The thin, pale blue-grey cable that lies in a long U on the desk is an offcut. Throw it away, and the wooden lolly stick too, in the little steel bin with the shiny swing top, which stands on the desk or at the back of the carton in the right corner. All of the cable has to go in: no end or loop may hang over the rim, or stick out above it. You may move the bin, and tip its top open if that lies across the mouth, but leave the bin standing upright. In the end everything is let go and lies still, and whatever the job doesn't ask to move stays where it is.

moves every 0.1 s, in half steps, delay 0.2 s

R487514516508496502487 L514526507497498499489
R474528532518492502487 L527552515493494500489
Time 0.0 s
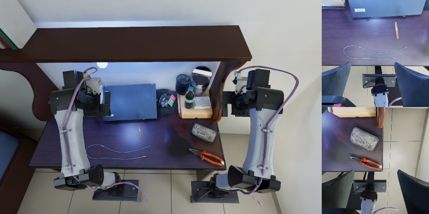C556 R574655342502588547600499498087 L427654344502587549600498499087

R460536537522488504492 L538568517490492500493
R462522519518490505500 L530546509494490499500
R461516521521490505485 L529544507496488501488
R461516531525488505485 L531550513496486501488
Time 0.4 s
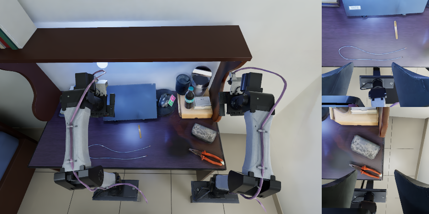C556 R570662348500584555600498503075 L432665347502590543600498500076

R455522537526486506492 L539562515494488499493
R462518523517488508500 L528546510496488501500
R466514528516490509490 L528550510494488499489
R465512541519490507490 L531558518493488500489
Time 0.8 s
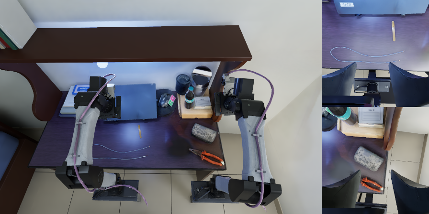C556 R566667356496576565600498509060 L438674350500592539600498504064

R460514549522488507494 L537574519490488500494
R468512531514490507500 L529560514491488501500
R471512536509492506494 L528558513491488501491
R473510552509492506494 L531560518493488500491
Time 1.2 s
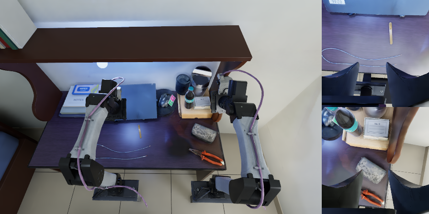C556 R562670364492569572599498513050 L443684352499594535600498508054

R470516566509492506500 L537574519490488500495
R476516550506494506500 L529562511491490501500
R478508549509494506494 L529560511493490500495
R479502558511494505494 L530562516494490502495
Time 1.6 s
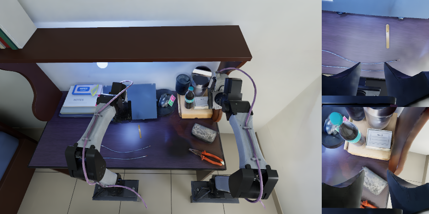C556 R560672373489565575599498516045 L448695355498595530599499512045

R476508565509492506500 L536572517491490501500
R478506553506492506500 L528562510491490501500
R479488551511494505495 L523552509493490500494
R480472550515494504495 L519542511496492501494
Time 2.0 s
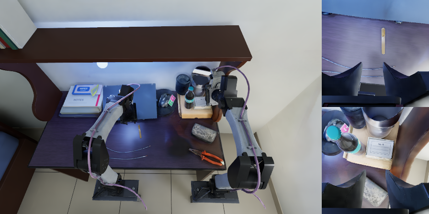C556 R558677381487563576598499518039 L453705358496597526599499516041

R480470550515494504500 L521542510496494501500
R482478541511494505500 L518540505496494501500
R483480536511494505500 L515532504497496502500
R482478531511494505500 L512526504
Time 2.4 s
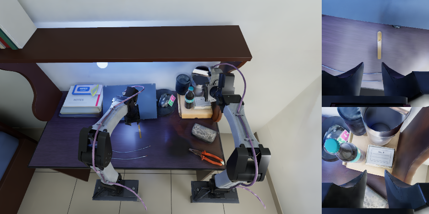C556 R557677388485560578598499520035 L456711360496597524598499519035

R483476528509494503500 L512524504498496501500
R485476527509496503500 L511522502
R485476527509496503500 L509522503
R485476527509496503500 L511522502497498502500
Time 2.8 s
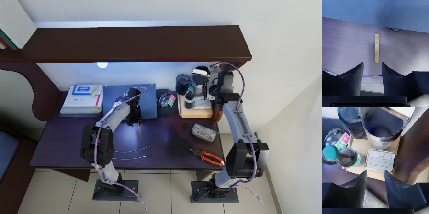C556 R557678391484559579598499521035 L457714360496597523598499521035

R485476525509496503500 L510518500
R486476519509496503500 L508514502
R486474515509496503500 L505506504
R486474512507496503500 L504504502
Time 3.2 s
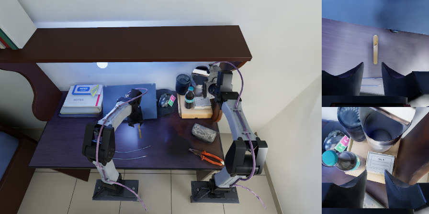C556 R557678393484558580598499521035 L458717360495598521598500521035

R486476512507496503500 L504504502
R486476512507496503500 L505502504
R488484508504496502500 L504504502
R494490506 L501502502
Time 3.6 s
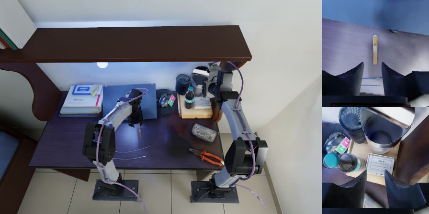C556 R556676394483557581598499522035 L458717360495598521598500521035

R498496504
hold
hold
hold
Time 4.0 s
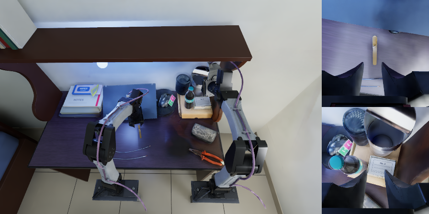C556 R555675394481556581597499523035 L459718360494598521598501522035

hold
R492504517499490498500 L501530504493500497500
R483510536496482498500 L503560508485502496500
R475520546492472496500 L503584505477502494500
R481520530492476496500 L505558504483502492500
R475518538494470494500 L504526509494502492500
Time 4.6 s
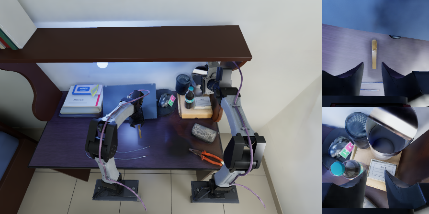C556 R553675400476557579596500529035 L459727360493599514598504521035

R470514552493462493500 L502506518504502492500
R474512547496466493500 L500502514504502495500
R471526543496464493500 L497510507
R471526539496464493500 L494518502
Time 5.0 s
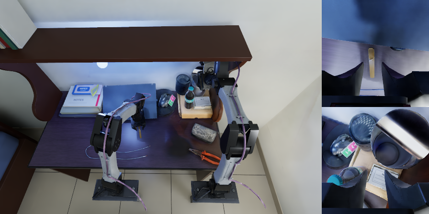C556 R549678408466562571591501542035 L460731361495599512598502521035

R473520538498468494500 L494518499
R476530526499474496500 L494514494
R481532515499480496500 L493514493
R486532507499484496500 L493514493
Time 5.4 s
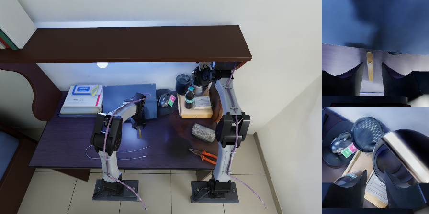C556 R546682414458565564584501554035 L460732362496599514598501521035

R489530505498486497500 L494514492
R491526504498488497500 L494514492
R494524502499492498500 L493514493
R494524499499494498500 L494512492
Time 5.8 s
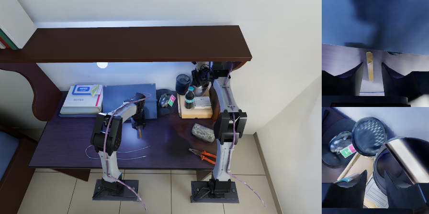C556 R544686416455565561581500559035 L460732362496599513598501520035

R494526499 L494512492
R494536494496496498500 L494512492
R494540492494496499500 L494512492
R495538489492496498500 L494512492
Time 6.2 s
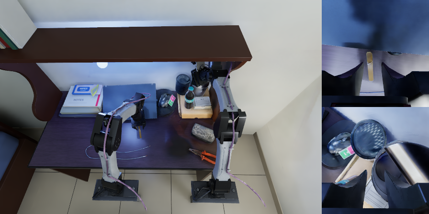C556 R544686418454564562580499560035 L460732362497599513598500520035

R498528489494496499500 L494512492
R499524491494496499466 L494512492496500501465
R499524491494496499466 L494512492496500501465
R499524491494496499486 L492512491496500501483
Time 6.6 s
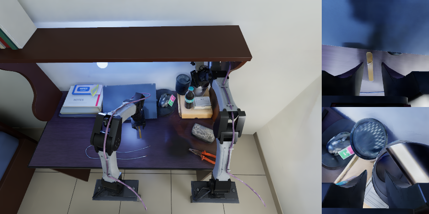C556 R544688418454564562580499560015 L461732363498599514598499520017

R503524491493498497500 L490512490494500502491
R502524492494498499500 L492512488494500502491
R504522492 L492512488494500502491
R503522493494500499498 L490512490
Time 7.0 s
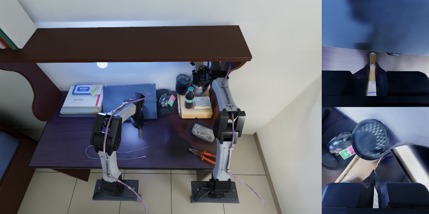C556 R543688418453564561579499562003 L461732363498599514598499520010

R504522495494502499498 L490512490
R504522495494502499498 L492512488
R504522495493502497498 L490512490
R504522495493502497498 L490512490
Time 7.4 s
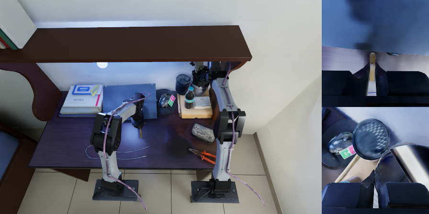C556 R543688417453564561578499562003 L461732363499599514598498520010

R504522495493502497498 L493512490
R504522495494502499498 L493512490
R504522495494502499498 L493512490
R504522495493502497498 L492512488495500503491
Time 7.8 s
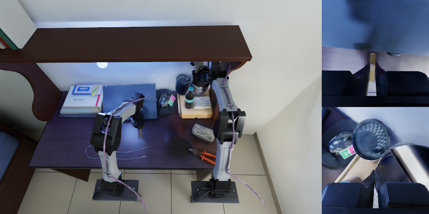C556 R543688417453563561578499562003 L461732363499599514598498521010

R504522495492502498498 L493512490
R505522497493502497498 L493512490
R505520497493502497498 L492512488495500503491
R505520497494502499498 L493512490495500503491
R503518498 L493512490495500503491
R503518498 L493512490495500503491
R505520497494502499498 L493512490495500503491
R503502498497502499498 L493484490503500505491
R502482499500502500498 L494458492512498507491
R506464501503506501498 L494432494518498509491
R511446502503510501498 L498406504526498509491
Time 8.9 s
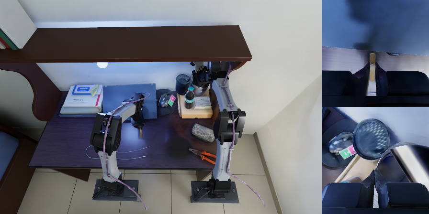C556 R543688417453563561578499562003 L460732362498599514598499521010

R514430507506512501498 L506382515535498505491
R518414512508516502498 L513370520538498503491
R515416514513514501498 L512400514530498501491
R511418517517512503498 L511432512522498500491
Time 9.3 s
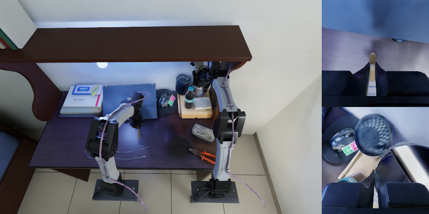C556 R543687415454568557579503561003 L458722361493597523598502521010

R510420518520508501498 L511452512516498499491
R508422516520506501498 L511456509513498498491
R507422517521506503498 L512456511513500498491
R507422517521506503498 L512456511513500498491
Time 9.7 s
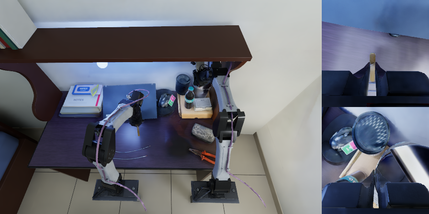C556 R544687415456569557581503558003 L458719361492596526598502522009

R503424515521504503498 L511458512512500497491
R501434512518500502498 L508468512511500498491
R501448504514500500498 L505478511506500498491
R500462500510498500498 L504486509
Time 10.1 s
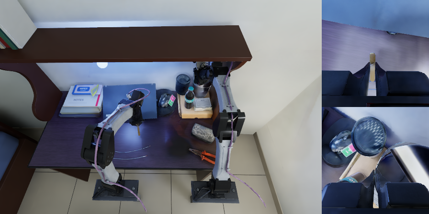C556 R545683417457567561583501556003 L459715361492595529598501522009

R501472497507498500498 L503492508
R501472497507498500498 L501496504
R501474497506500501498
R501476497
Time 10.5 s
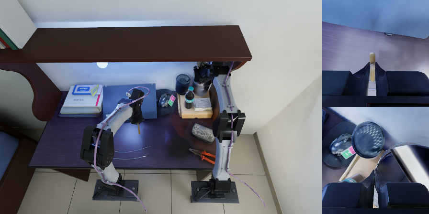C556 R545681417457566562583500556003 L460713363493595531598500522009

R499484498
R500494500
hold
R500504500
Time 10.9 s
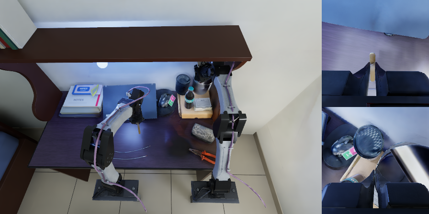C556 R545678417457564564583499556003 L460713363493595531598500522009

R500504500
R500504500
R499506498
R497508499
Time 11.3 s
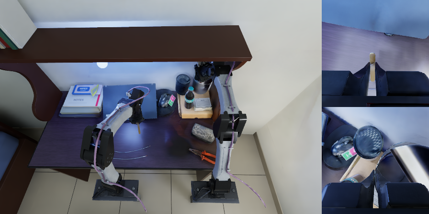C556 R545677417457564564583499556003 L460713363493595531598500522009

R497508499
R500508500
R499508498
R502506474500512500498 L489474498514502503491
R505506451499526498498 L475448495527506504491
R506504448494526499498 L474450494525506505491
R506496441496528498498 L467450486526508509491
R500502435498526497498 L460458484527510511491
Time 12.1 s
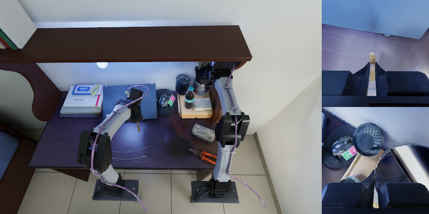C556 R546677412462563567587500549003 L459705364495590543598497520009

R498516441493520497498 L463476481518508512491
R498516436493522497498 L458464485522508511491
R500518432495524496498 L456464489525510512491
R499522413494520494498 L454462485529512511491
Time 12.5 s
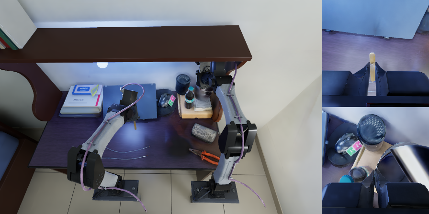C556 R545675403467561572591499542003 L456695363495582557599496515009

R500516411497516495498 L459458489532514512491
R502514436497512495498 L469482487519510511491
R504518435497508495498 L472488487517512510491
R502526428495508496498 L473488492520514508491
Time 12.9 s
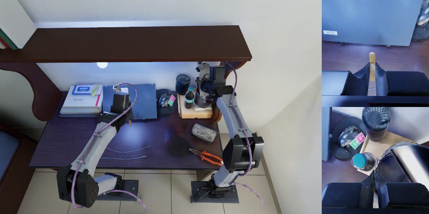C556 R545674389472562574594500535003 L450684363496568573600496509009

R501532437492506496498 L477492491516512506491
R498524433494506494498 L488504489506510506491
R498526426496504493498 L497524492496508505491
R500530435494504494498 L498534494493506504491
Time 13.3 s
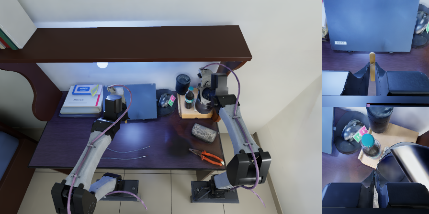C556 R544673379473561574594500534003 L447678363497558581600498505009

R491530436494506494498 L498532494494504502491
R482536430491506494498 L498532494494502502491
R483540439491506494498 L498530494494502502491
R469540451491506494498 L498522497
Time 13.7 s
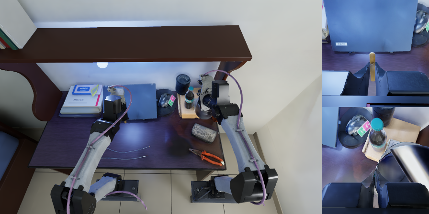C556 R542673368473560575594499534003 L447680362498559581600499503009

R454542461491506494498 L499512498
R439548459491506494498 L500506500
R461544471491510494498 L500506500
R462542480493512493498 L500504500
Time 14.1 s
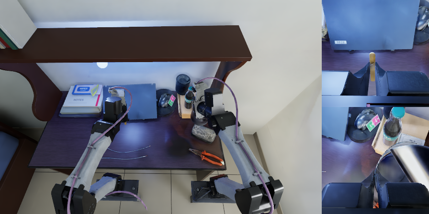C556 R532674359470561573593500538003 L447682362498560580600500503009

R456540484494512492498
R438544479496510491498
R459546486494512492498
R462552490493514490498
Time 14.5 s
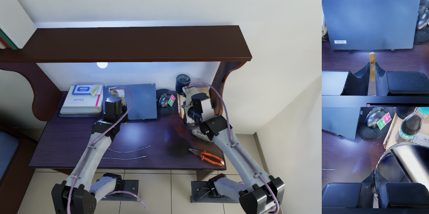C556 R521674355469560573592501539003 L447682362498560580600500502009

R454558490491514487498
R437562485491512487498
R457554493492512488498
R459542496498514489498
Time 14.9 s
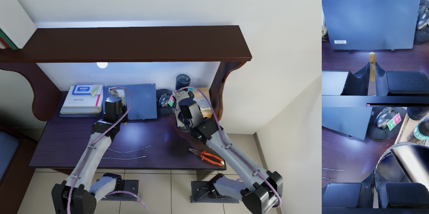C556 R511677350468562572592501540003 L447682362498560580600500502009

R449534496500514490498
R431534491500512490498
R450528498502512492498
R453530503504514492498
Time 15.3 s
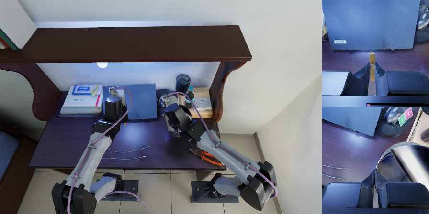C556 R500682346469564570592501540003 L447682362498561580600500502009

R449536503504514492498
R441544502503512491498
R457560505502510489498
R476566511505512489498
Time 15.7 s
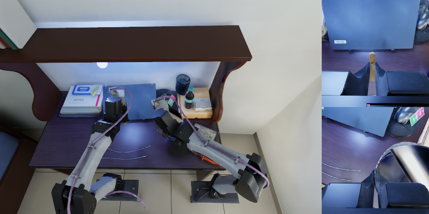C556 R490685344469564570592501540003 L447682362498561580600500502009

R492566513505512489498
R506570506502510484498
R516580502497510481498
R514578503497508481498
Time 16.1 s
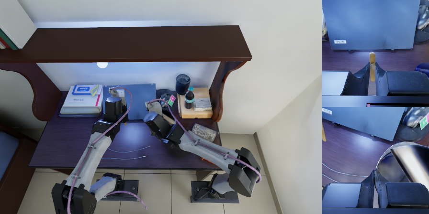C556 R484688346467561572592504539003 L447682362498561580600500502009

R513574501499508481498
R514572500499508481498
R516568499499508481498
R517566500498508482498
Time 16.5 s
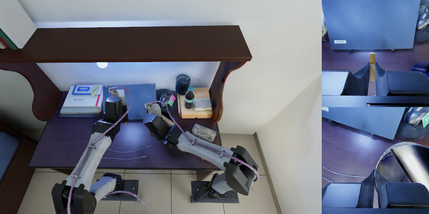C556 R484692346468561572592503538003 L447682362498561580600500502009

R519566499498508482498
R518568498498508482498
R519566497499508481498
R521562498499508481498
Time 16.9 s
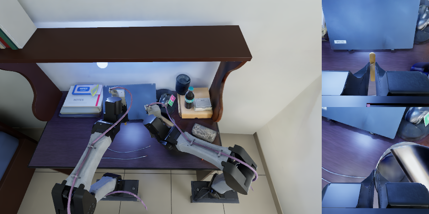C556 R483694346468561572592503538003 L447682362498561580600500502009

R521556498499506481498
R519552499499506481498
R519552499498506482498
R519552499498508482498
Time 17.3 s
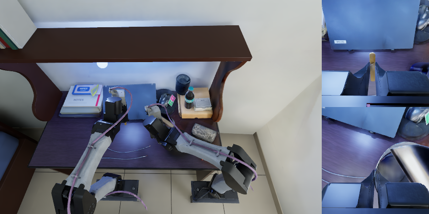C556 R483695346468561572593503538003 L447682362498561580600500502009

R519550499499508484498
R518542498500506486498
R512522499500504490498
R507508503
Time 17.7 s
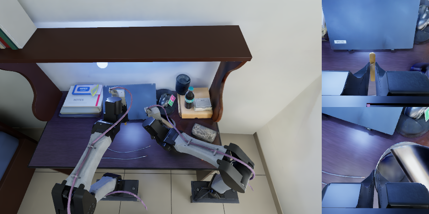C556 R485701346473564572593499536003 L447682362498561580600500502009

R506508501
R504506499
R503506501
R502506499
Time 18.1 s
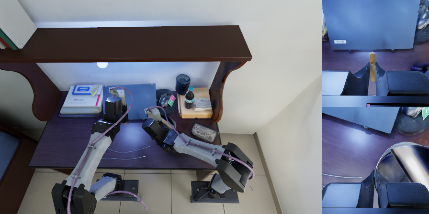C556 R486701346474563573594497535003 L447682362498561580600500502009

R502506499
R502506499
R502506499
R502506499
R502506499
R502506499
R502506499
R502506499
R502504499
R502508499
R502510499
R502510499499500498531
R502510499499500498531
R501506497498500501521
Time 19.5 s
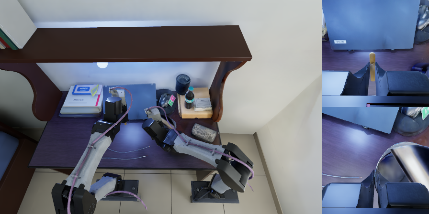C556 R486701346476563574594496534012 L447682362498561580600500502009

R497496495
R495490496500498507500
R495490496502498506500
R496458493502498506500
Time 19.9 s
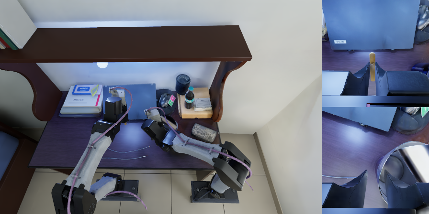C556 R487704346477564573594494534033 L447682362498561580600500502009

R498426489502498506500
R494414492503498508500
R491390497510494518500
R503388493511488519500
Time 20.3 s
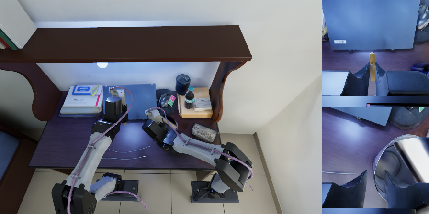C556 R489701344480567571593491535033 L447682362498561580600500502009

R512392489510484518500
R520392491512480518500 L520490494504496499491
R530396494511478517500 L542480486510494500491
R536404493512476514500 L554472480514490500491
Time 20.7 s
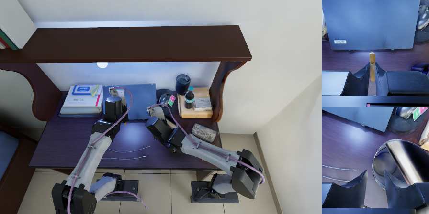C556 R492688342472562573592496540033 L447682362498560580600500502009

R544416494511472512500 L549464476517486500491
R550424495511468512500 L545458477520480501491
R553434496510468510500 L540458478520478501491
R554450495510464508500 L539454479522476500491
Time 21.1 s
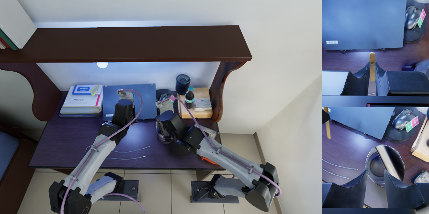C556 R501673343461555574588500547033 L459680358498556583600501501009

R557460498510462508500 L537450480522476500491
R555468499508460509500 L538444484523476499491
R551466497510458510506 L543444488525476498491
R550464495510454510506 L547446487525476498491
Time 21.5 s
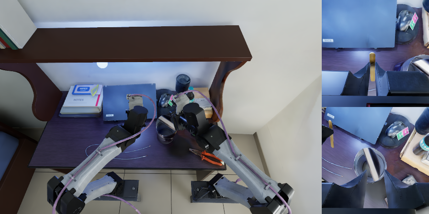C556 R514666347452548573584501554033 L469677354493550586600503506009

R546464493511454509500 L546448486525476498491
R542456494513452513500 L544452487527476496491
R538442496517452515500 L541456489527476494491
R536436500520454515500 L537460490525478495491
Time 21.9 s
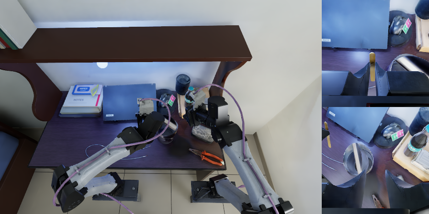C556 R528664349442546568577503563039 L479674350488542590599505511009

R515444497521458513500 L524462496520482494491
R508448494519462511505 L522464497519484492491
R508450494517468510505 L519466497519486492491
R514450500517472510500 L524470496517488493491
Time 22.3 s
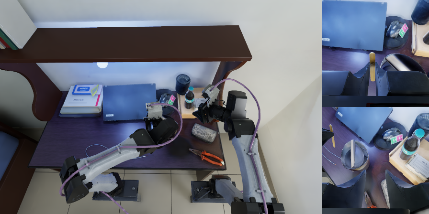C556 R536660350431540561568505573041 L485674348482536591598505517009

R513454501517476510500 L519472497515490494491
R510458500517478508500 L518470498515490494491
R506460498516480506500 L513468498513492494491
R506460501514482507500 L513470498511492495491
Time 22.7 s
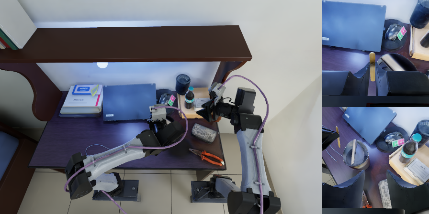C556 R540657351426536556562505578043 L488674347479532592598504520009

R507462503514484507500 L513470498511494495491
R507464503513486505500 L516472499513494494491
R506466501513488505500 L514472500511494495491
R501466502513490505500 L510472500509494496491
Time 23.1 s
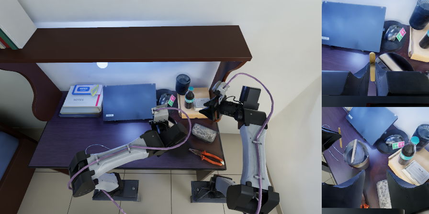C556 R542656352423534554558504581043 L490674347478531593597503522009

R497470499511490505500 L508472502508496494491
R496472498509492506500 L506472501508496494491
R497474499508494504500 L506472501509498496491
R497474499506494506500 L506472501509498496491
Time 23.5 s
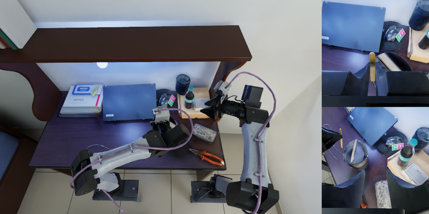C556 R543655352421533553556502583043 L491674346477530593597503523009

R497476499506494506500 L506472501508498497491
R497480499505496504500 L504476502505498497491
R496488498 L501484502
R497494499 L500496500
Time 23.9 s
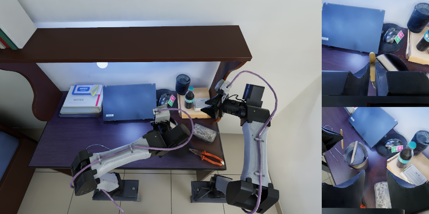C556 R543652352420530552555501584043 L492671347477528593597501524009

hold
hold
hold
L509530499500504500491
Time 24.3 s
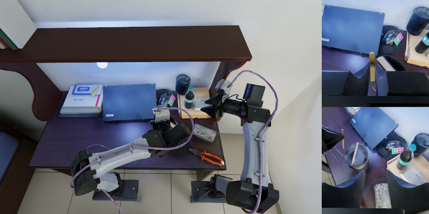C556 R543652352420529552554501584043 L492670347476527593597501524009

L515558497500506500491
L508572494497508507491
L496586493495506513491
L494584494495504513491
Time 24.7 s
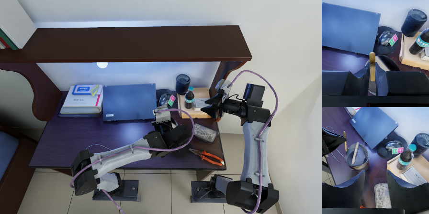C556 R543652352420529552554501584043 L495674347479526594597494523009

L490582492493504514491
L490562492493504514491
L488552493495502511491
L491550494496502508491
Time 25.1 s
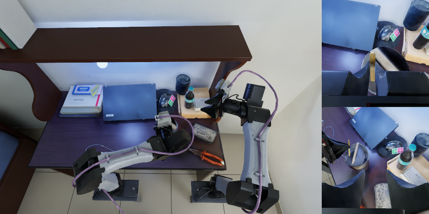C556 R542652352420529552554501584043 L495683347480526594598497522009

L489554495494502509491
L489550495494502509491
L489544495496502508491
L489544495496502508491
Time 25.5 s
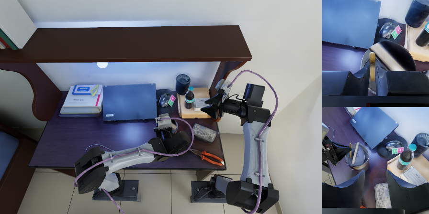C556 R542652352420529552554501584043 L495687347480526594598497522009

L488544493496502508491
L488544493494502509491
L487538495494502509491
L489532495496502508491
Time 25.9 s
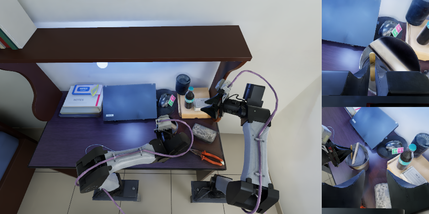C556 R543652352420529552554501584043 L495691347480526594598497522009

L489528495496502508491
L488526493496502508491
L487526495496502508491
L487524495496502508491
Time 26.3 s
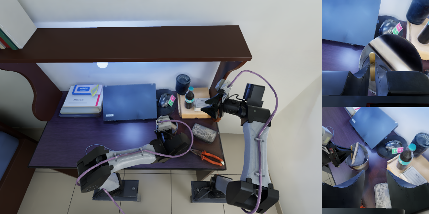C556 R543652352420530552555501584043 L495691347480526595598497522009

L489518495496502508491
L496510498
L499506498
L499504498
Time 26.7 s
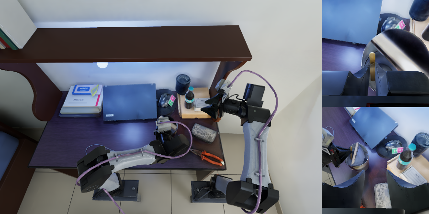C556 R543652352420530552555501584043 L494694346479526594598501521009

L500504500499502498514
L498504501499502498512
L481466489494496494509
L459430475489490491500
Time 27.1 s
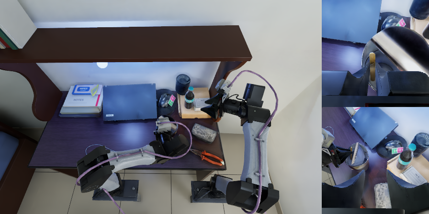C556 R543652352420530552555501584043 L494695346480527594598500520021

L454424475487480473500
L469426490491470448500
L467454494490464439509
L458476495488460440509
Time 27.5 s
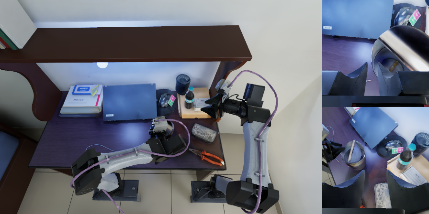C556 R543652352420530552555501584043 L484689340472537589596512525020

L453486491487458441509
L451488492486458444500
L450488490485460445507
L449488489482462449505
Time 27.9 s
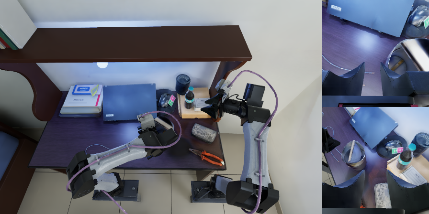C556 R543652352420530552555501584043 L473689338463553577590498545032

L447492485481464455507
L447498483481464457505
L446504481478466460507
L445510479476466461505
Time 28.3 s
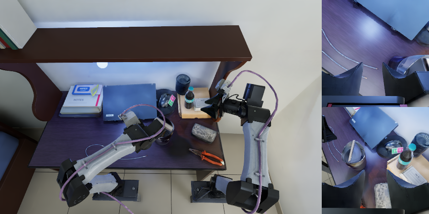C556 R543652352420530552555501584043 L462690336461568561577488563040

L445516477475468464507
L448524473472470466505
L444534468474476469508
L442540467475478471506
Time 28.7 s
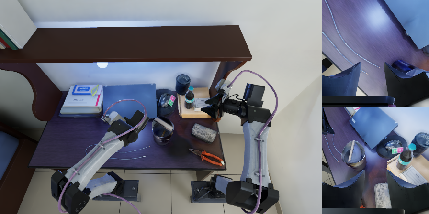C556 R543652352420530552555501584043 L451692334463582544558484580049

L453534469480486475500
L458534478483488475506
L455542477483486475506
L457540479484486477500
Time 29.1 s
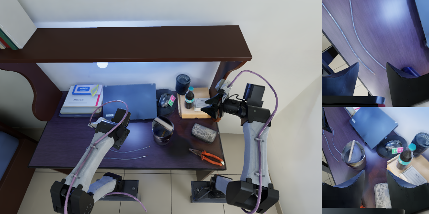C556 R543652352420530552555501584043 L440699329468591527544489589056

L457544479484488477506
L459546482485488478506
L460548481484488480500
L478532486489494483500
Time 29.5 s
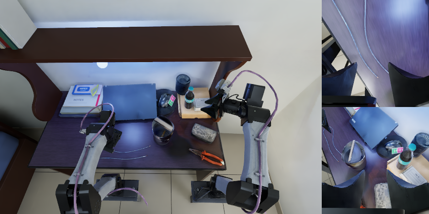C556 R543652352420530552555501584043 L431707326476596515532493595065

L481526489491496487506
L481522493494496487506
L478524493492494488500
L483520492493494490500
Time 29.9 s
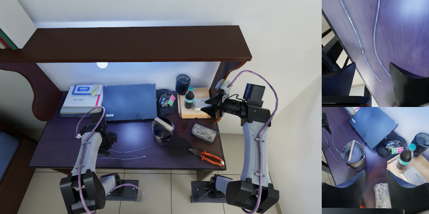C556 R543652352420530552555501584043 L426713324482598507527498596071

L485516496497494492500
L488514496498494494500
L488512496498494494500
L488512496497494492500
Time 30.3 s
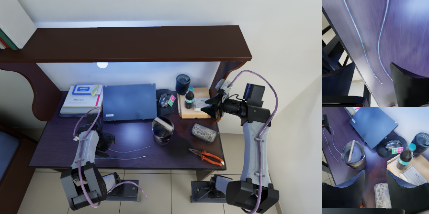C556 R543652352420530552555501584043 L424716322486599503524500597071

L488512496498494494500
L490508500498496494500
L494504499
hold
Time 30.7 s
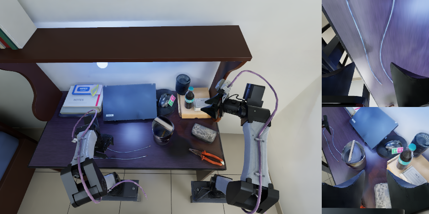C556 R543652352420530552555501584043 L422718322489599501521502598071

L498498504
L498498504
L498498504
L498498504
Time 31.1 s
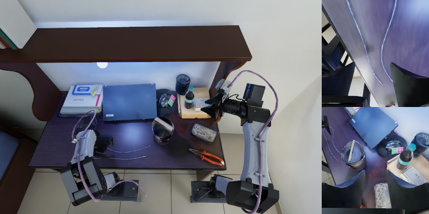C556 R543652352420530552555501584043 L422718321490599500522502598071

L498498504
L498498504
hold
hold
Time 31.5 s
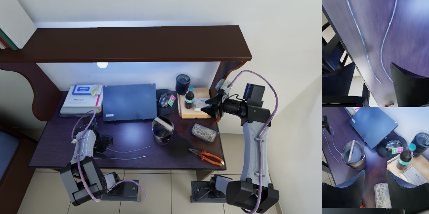C556 R543652352420530552555501584043 L422718321490600500521502598071

L498498504
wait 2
L500524500498498494500
L501544497499498488500
L507556486493500483500
L515554475489504481500
L515544480493504483500
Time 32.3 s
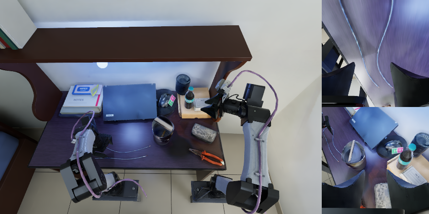C556 R543652352420530552555501584043 L420723323494600501518500598071

L515534483495504486500
L513528484496504491500
L512526485496504493500
L512524485495504496500
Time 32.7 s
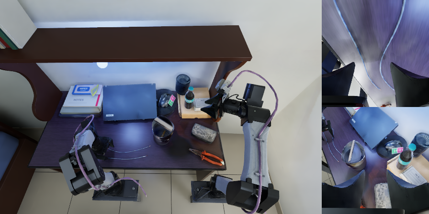C556 R543652352420530552555501584043 L420728322499600500519500598071

L512524485495502496500
L509524484
L510524483495502496500
L510518483495502496500
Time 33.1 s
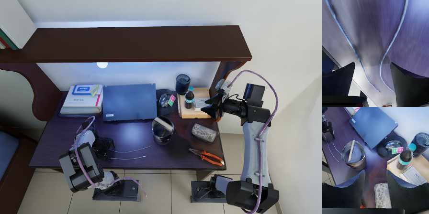C556 R543652352420530552555501584043 L421731322500600500519500598071

L510514483495502496500
L510512483495502496500
L510514483495502496500
L510514483495502496500
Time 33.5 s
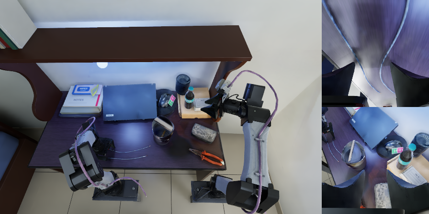C556 R543652352420530552555501584043 L421732322500600500519500598071

L510512483495502496500
L510512483493502497460
L510512483493502497460
L509512484494500499460
L509506484496500498468
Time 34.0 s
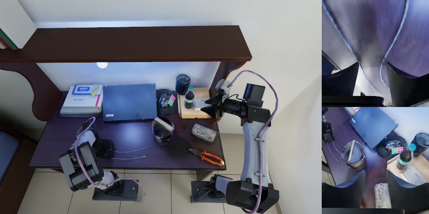C556 R543652352420530552555501584043 L421732322501600500520500598031

L509506484494500499475
L500500500500500500495
L500500500
hold
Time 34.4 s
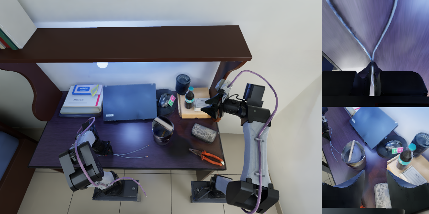C556 R543652352420530552555501584043 L421732322501600501520499598003

hold
L507460503507514503508
L512418507513528505500
L512382518523542509500
L506364537532548512500
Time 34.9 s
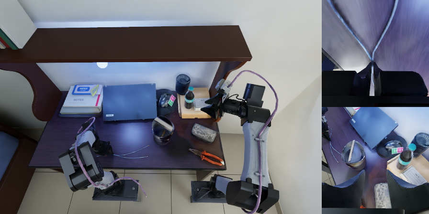C556 R543652352420530552555501584043 L423729319503600498523501597004

L514366534531552510500
L519370528530554509500
L528374527530554509500
L535376530530554509500
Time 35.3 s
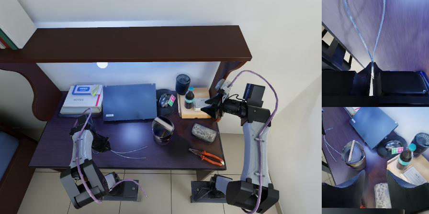C556 R543652352420530552555501584043 L424708323500599511545490589004

L539390529530554509500
L540404526530552509500
L545414523527552508500
L548416521527552508500
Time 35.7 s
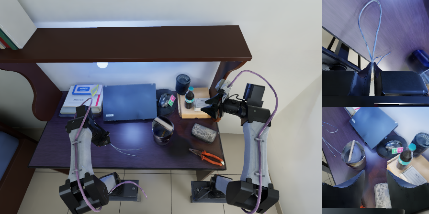C556 R543652352420530552555501584043 L429692327500597523567482573004

L552416523529552507500
L556416522529552507500
L558416521529550507500
L559418520527550508500
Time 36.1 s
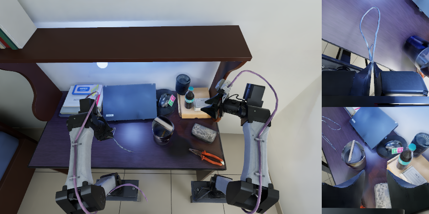C556 R543652352420530552555501584043 L436681331505594534583478550004

L557422520526550506500
L557424520524550508500
L557428520522550507500
L558426518523550506500
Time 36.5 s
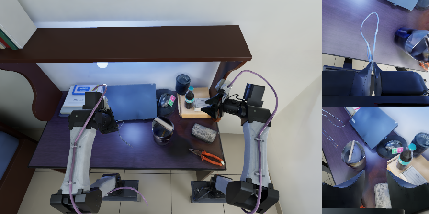C556 R543652352420530552555501584043 L445670335511589544594476525004

L558426518523550506500
L560424517524552508500
L560424517524552508500
L559426516524552508500
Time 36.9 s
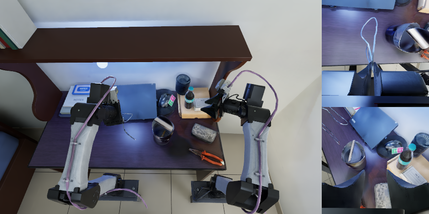C556 R543652352420530552555501584043 L454660340520585549598478498004

L559430513524552508500
L563432511526552506500
L567438506525552505500
L569442502523552506500
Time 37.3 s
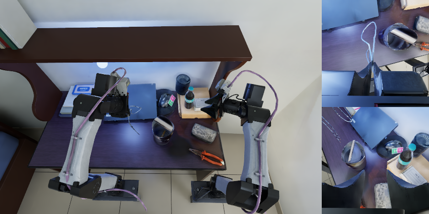C556 R543652352420530552555501584043 L463650344529580553595484472004

L571448498521546505500
L573454497518542505500
L569462492517534503500
L560468488515528504500
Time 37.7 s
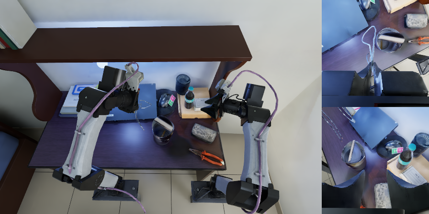C556 R543652352420530552555501584043 L474643346539576552586490449004

L548472489514522503500
L529476493511514502500
L522482493511512502500
L522482493511510502500
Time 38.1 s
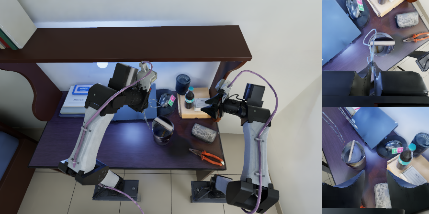C556 R543652352420530552555501584043 L483640346545574550578493438004

L523482492510512500500
L523480494510510500500
L523480494510510500500
L523478494510510500500
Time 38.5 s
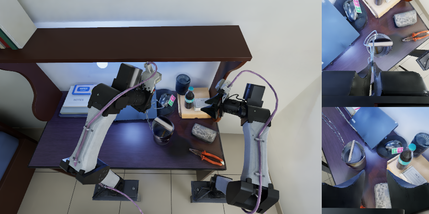C556 R543652352420530552555501584043 L485640345546574549576495435004

L523478494510510500500
L515480494510508500500
L510484493507506500500
L504484492507504500500
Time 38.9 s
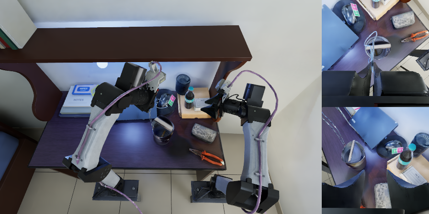C556 R543652352420530552555501584043 L489640345548573549573497432004

L503484493507502500500
L503484493507502500500
L503484493506502498500
L503486493506502498500
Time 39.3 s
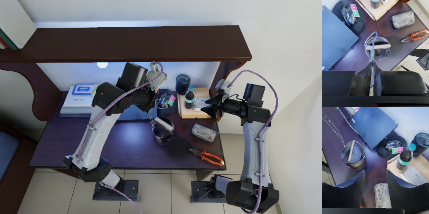C556 R543652352420530552555501584043 L489639345548573549573498432004

L501490494
L499492496
L498492497
L498492497
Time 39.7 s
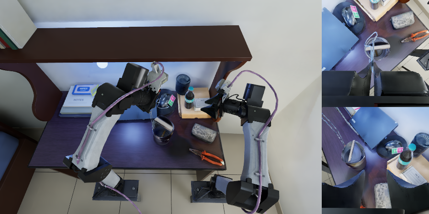C556 R543652352420530552555501584043 L490639345548572549572499431004

L498492497
L498494497
L499496498
hold
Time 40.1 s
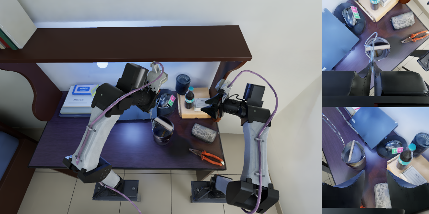C556 R543652352420530552555501584043 L489638345548572550572499431004

hold
hold
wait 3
L505514497499516498500
L512524492499530498500
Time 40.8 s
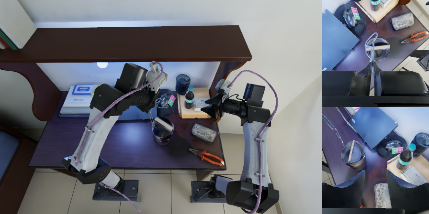C556 R543652352420530552555501584043 L489637345549571551572499431004

L514538481497544499500
L514542481496550498500
L514542481498552497500
L515540480498554494500
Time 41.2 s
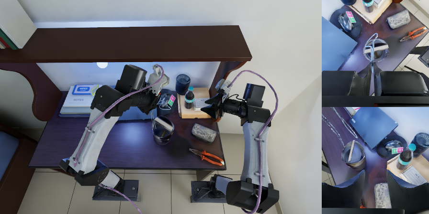C556 R543652352420530552555501584043 L491641344557570543560500420004

L511538478498556494500
L508534480498556494500
L500530478497550495500
L493534476494544499500
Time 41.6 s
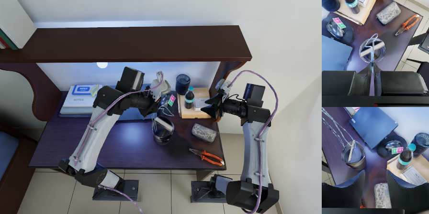C556 R543652352420530552555501584043 L492646342567569528538500408004

L487538480493536500500
L480538485492530503500
L477538487492526506500
L482538491493522507500
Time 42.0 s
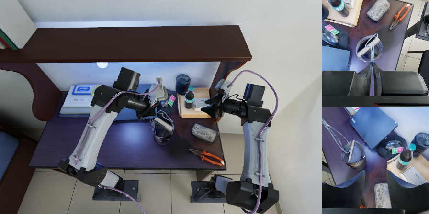C556 R543652352420530552555501584043 L489648338570570515521501402004

L487536495492518506500
L492532498491512504500
L492530498488508503500
L491532497486508505500
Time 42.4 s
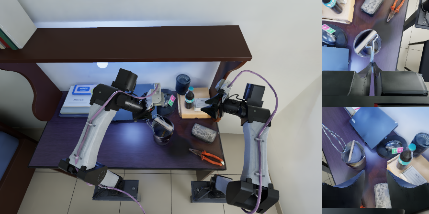C556 R543652352420530552555501584043 L486651337568572510512503401004

L489534498487506506500
L489532498489506505500
L488532496489506505500
L489530498486504505500
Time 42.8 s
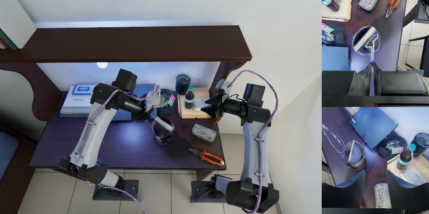C556 R543652352420530552555501584043 L484652336567574507508503400004

L492526498488502503500
L496522501488500501500
L497522499488500501500
L497522499487498502500
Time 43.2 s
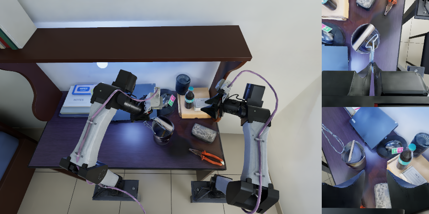C556 R543652352420530552555501584043 L483653336566575506506503400004

L497522499487498502500
L499518498488498501500
L502512499492500498500
L503504498
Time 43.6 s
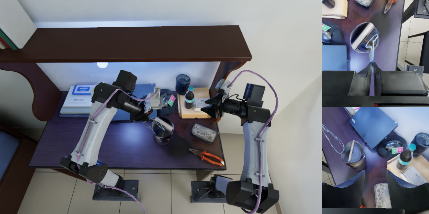C556 R543652352420530552555501584043 L483655336565576504506499400004

hold
hold
hold
hold
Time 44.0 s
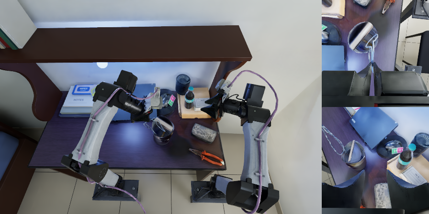C556 R543652352420530552555501584043 L483656336566575502506497400004

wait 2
L502520506499508506500
L505540511500516510500
L510558515502522513500
L511562517504526517500
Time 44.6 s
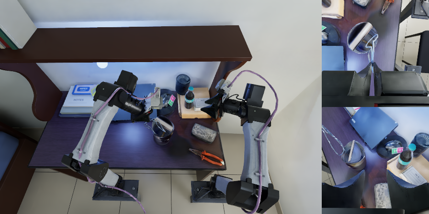C556 R543652352420530552555501584043 L483658337565576499504496400004

L518562517513532520500
L524562518518540524500
L526566516522542529500
L525568519523544530500
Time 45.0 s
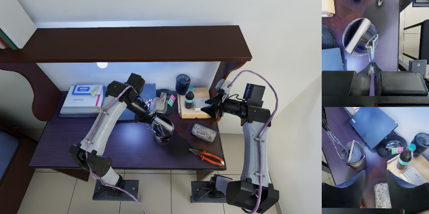C556 R543652352420530552555501584043 L486669338557581490490495401004

L523574516526542531500
L521578517530538530500
L516580513533536531500
L512576511532532529500
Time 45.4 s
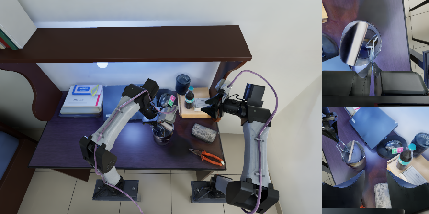C556 R543652352420530552555501584043 L491681340544589487468502405004

L503552508526524524500
L498540508518514517500
L500534510517508510500
L502534506514506507500
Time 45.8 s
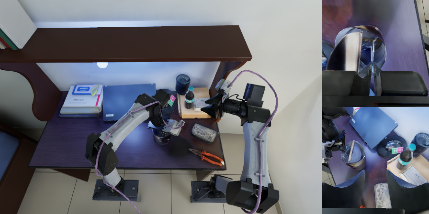C556 R543652352420530552555501584043 L493692341532594491455507411004

L501518502511506505500
L501508502511506505500
L505506504511506502500
L505508504511506502500
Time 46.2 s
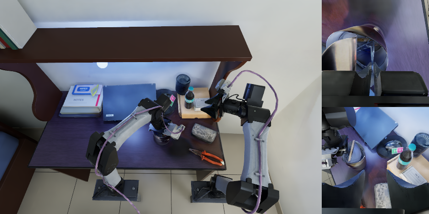C556 R543652352420530552555501584043 L492698341529595492454507412004

L504508502511504502500
L505506504511504502500
L506506501511504502500
L506504501510504500500
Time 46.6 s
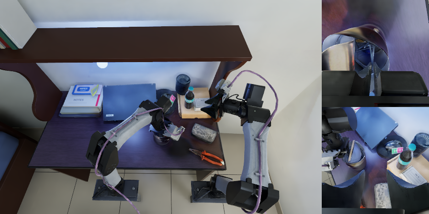C556 R543652352420530552555501584043 L492702341528596493453508412004

L504500499510504500500
L506492501510504500500
L507488500509504499500
L508486502509504499500
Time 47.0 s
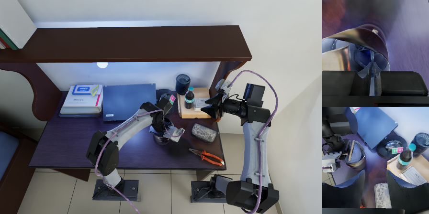C556 R543652352420530552555501584043 L492704341527596494452508412004

L508486502509504499500
L508486502509504499500
L507486503508502497500
L504488502506502498500
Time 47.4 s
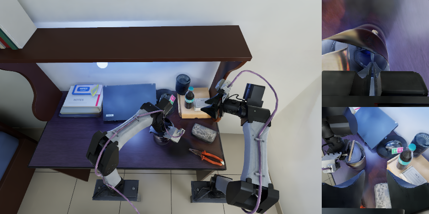C556 R543652352420530552555501584043 L493704341527596495451509413004

L499492503
L498496501
hold
hold
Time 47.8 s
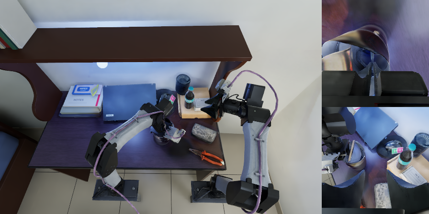C556 R543652352420530552555501584043 L493703341527596497450511414004

hold
hold
L500500500500500500514
L500500500500500500510
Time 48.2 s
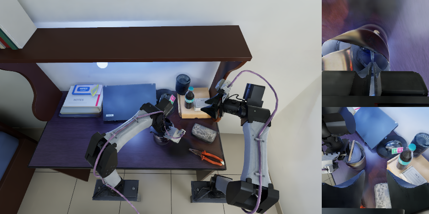C556 R543652352420530552555501584043 L493703341527596497450511414004

L500500500500500500505
hold
hold
hold
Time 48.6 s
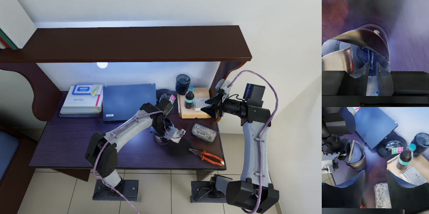C556 R543652352420530552555501584043 L493703341527596497450511414014

hold
L500456500
L500414500
L504378509500496493504
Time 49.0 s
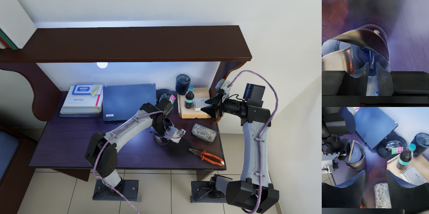C556 R543652352420530552555501584043 L492702340526596496450510414014

L507372517501492487500
L496394512489482481516
L487414513480472475513
L482426512471464471520
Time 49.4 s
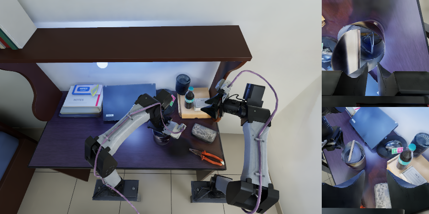C556 R543652352420530552555501584043 L491681339529596496452511413023

L484428508467462469513
L498456508474472476508
L510480508482484483500
L515498504486492490500
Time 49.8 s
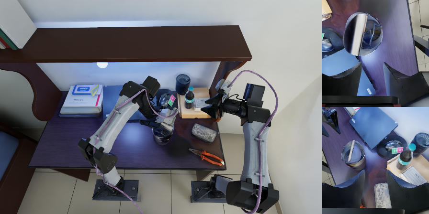C556 R543652352420530552555501584043 L486669340542591493469507405043

L511502505487494495500
L507502507491494497500
L504502507492496498500
L503500505
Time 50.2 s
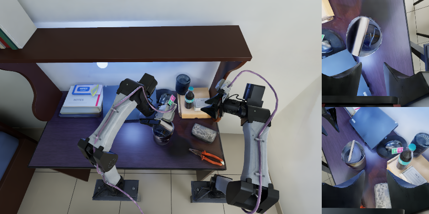C556 R543652352420530552555501584043 L487669340545589490471504404043

hold
hold
hold
hold
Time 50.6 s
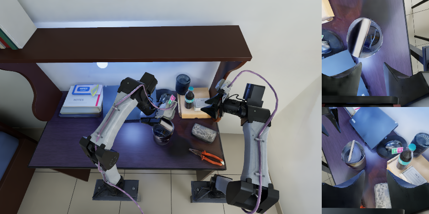C556 R543652352420530552555501584043 L488669341546588489472503404043

hold
hold
hold
hold
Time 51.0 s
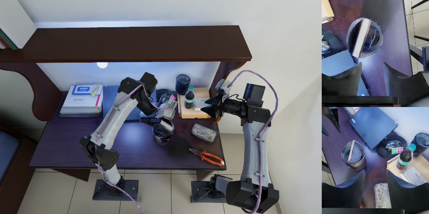C556 R543652352420530552555501584043 L488669341546588489472502404043

hold
hold
hold
hold
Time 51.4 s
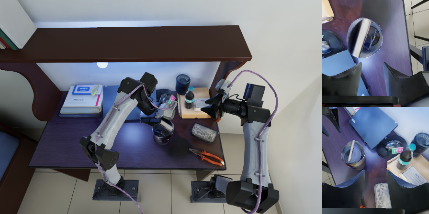C556 R543652352420530552555501584043 L488669341546588489472502404043

hold
hold
hold
hold
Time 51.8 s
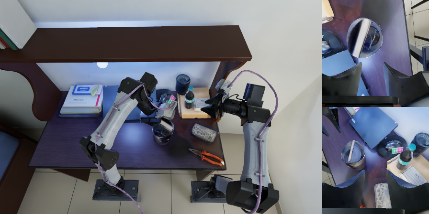C556 R543652352420530552555501584043 L488669341546588489472502404043

done
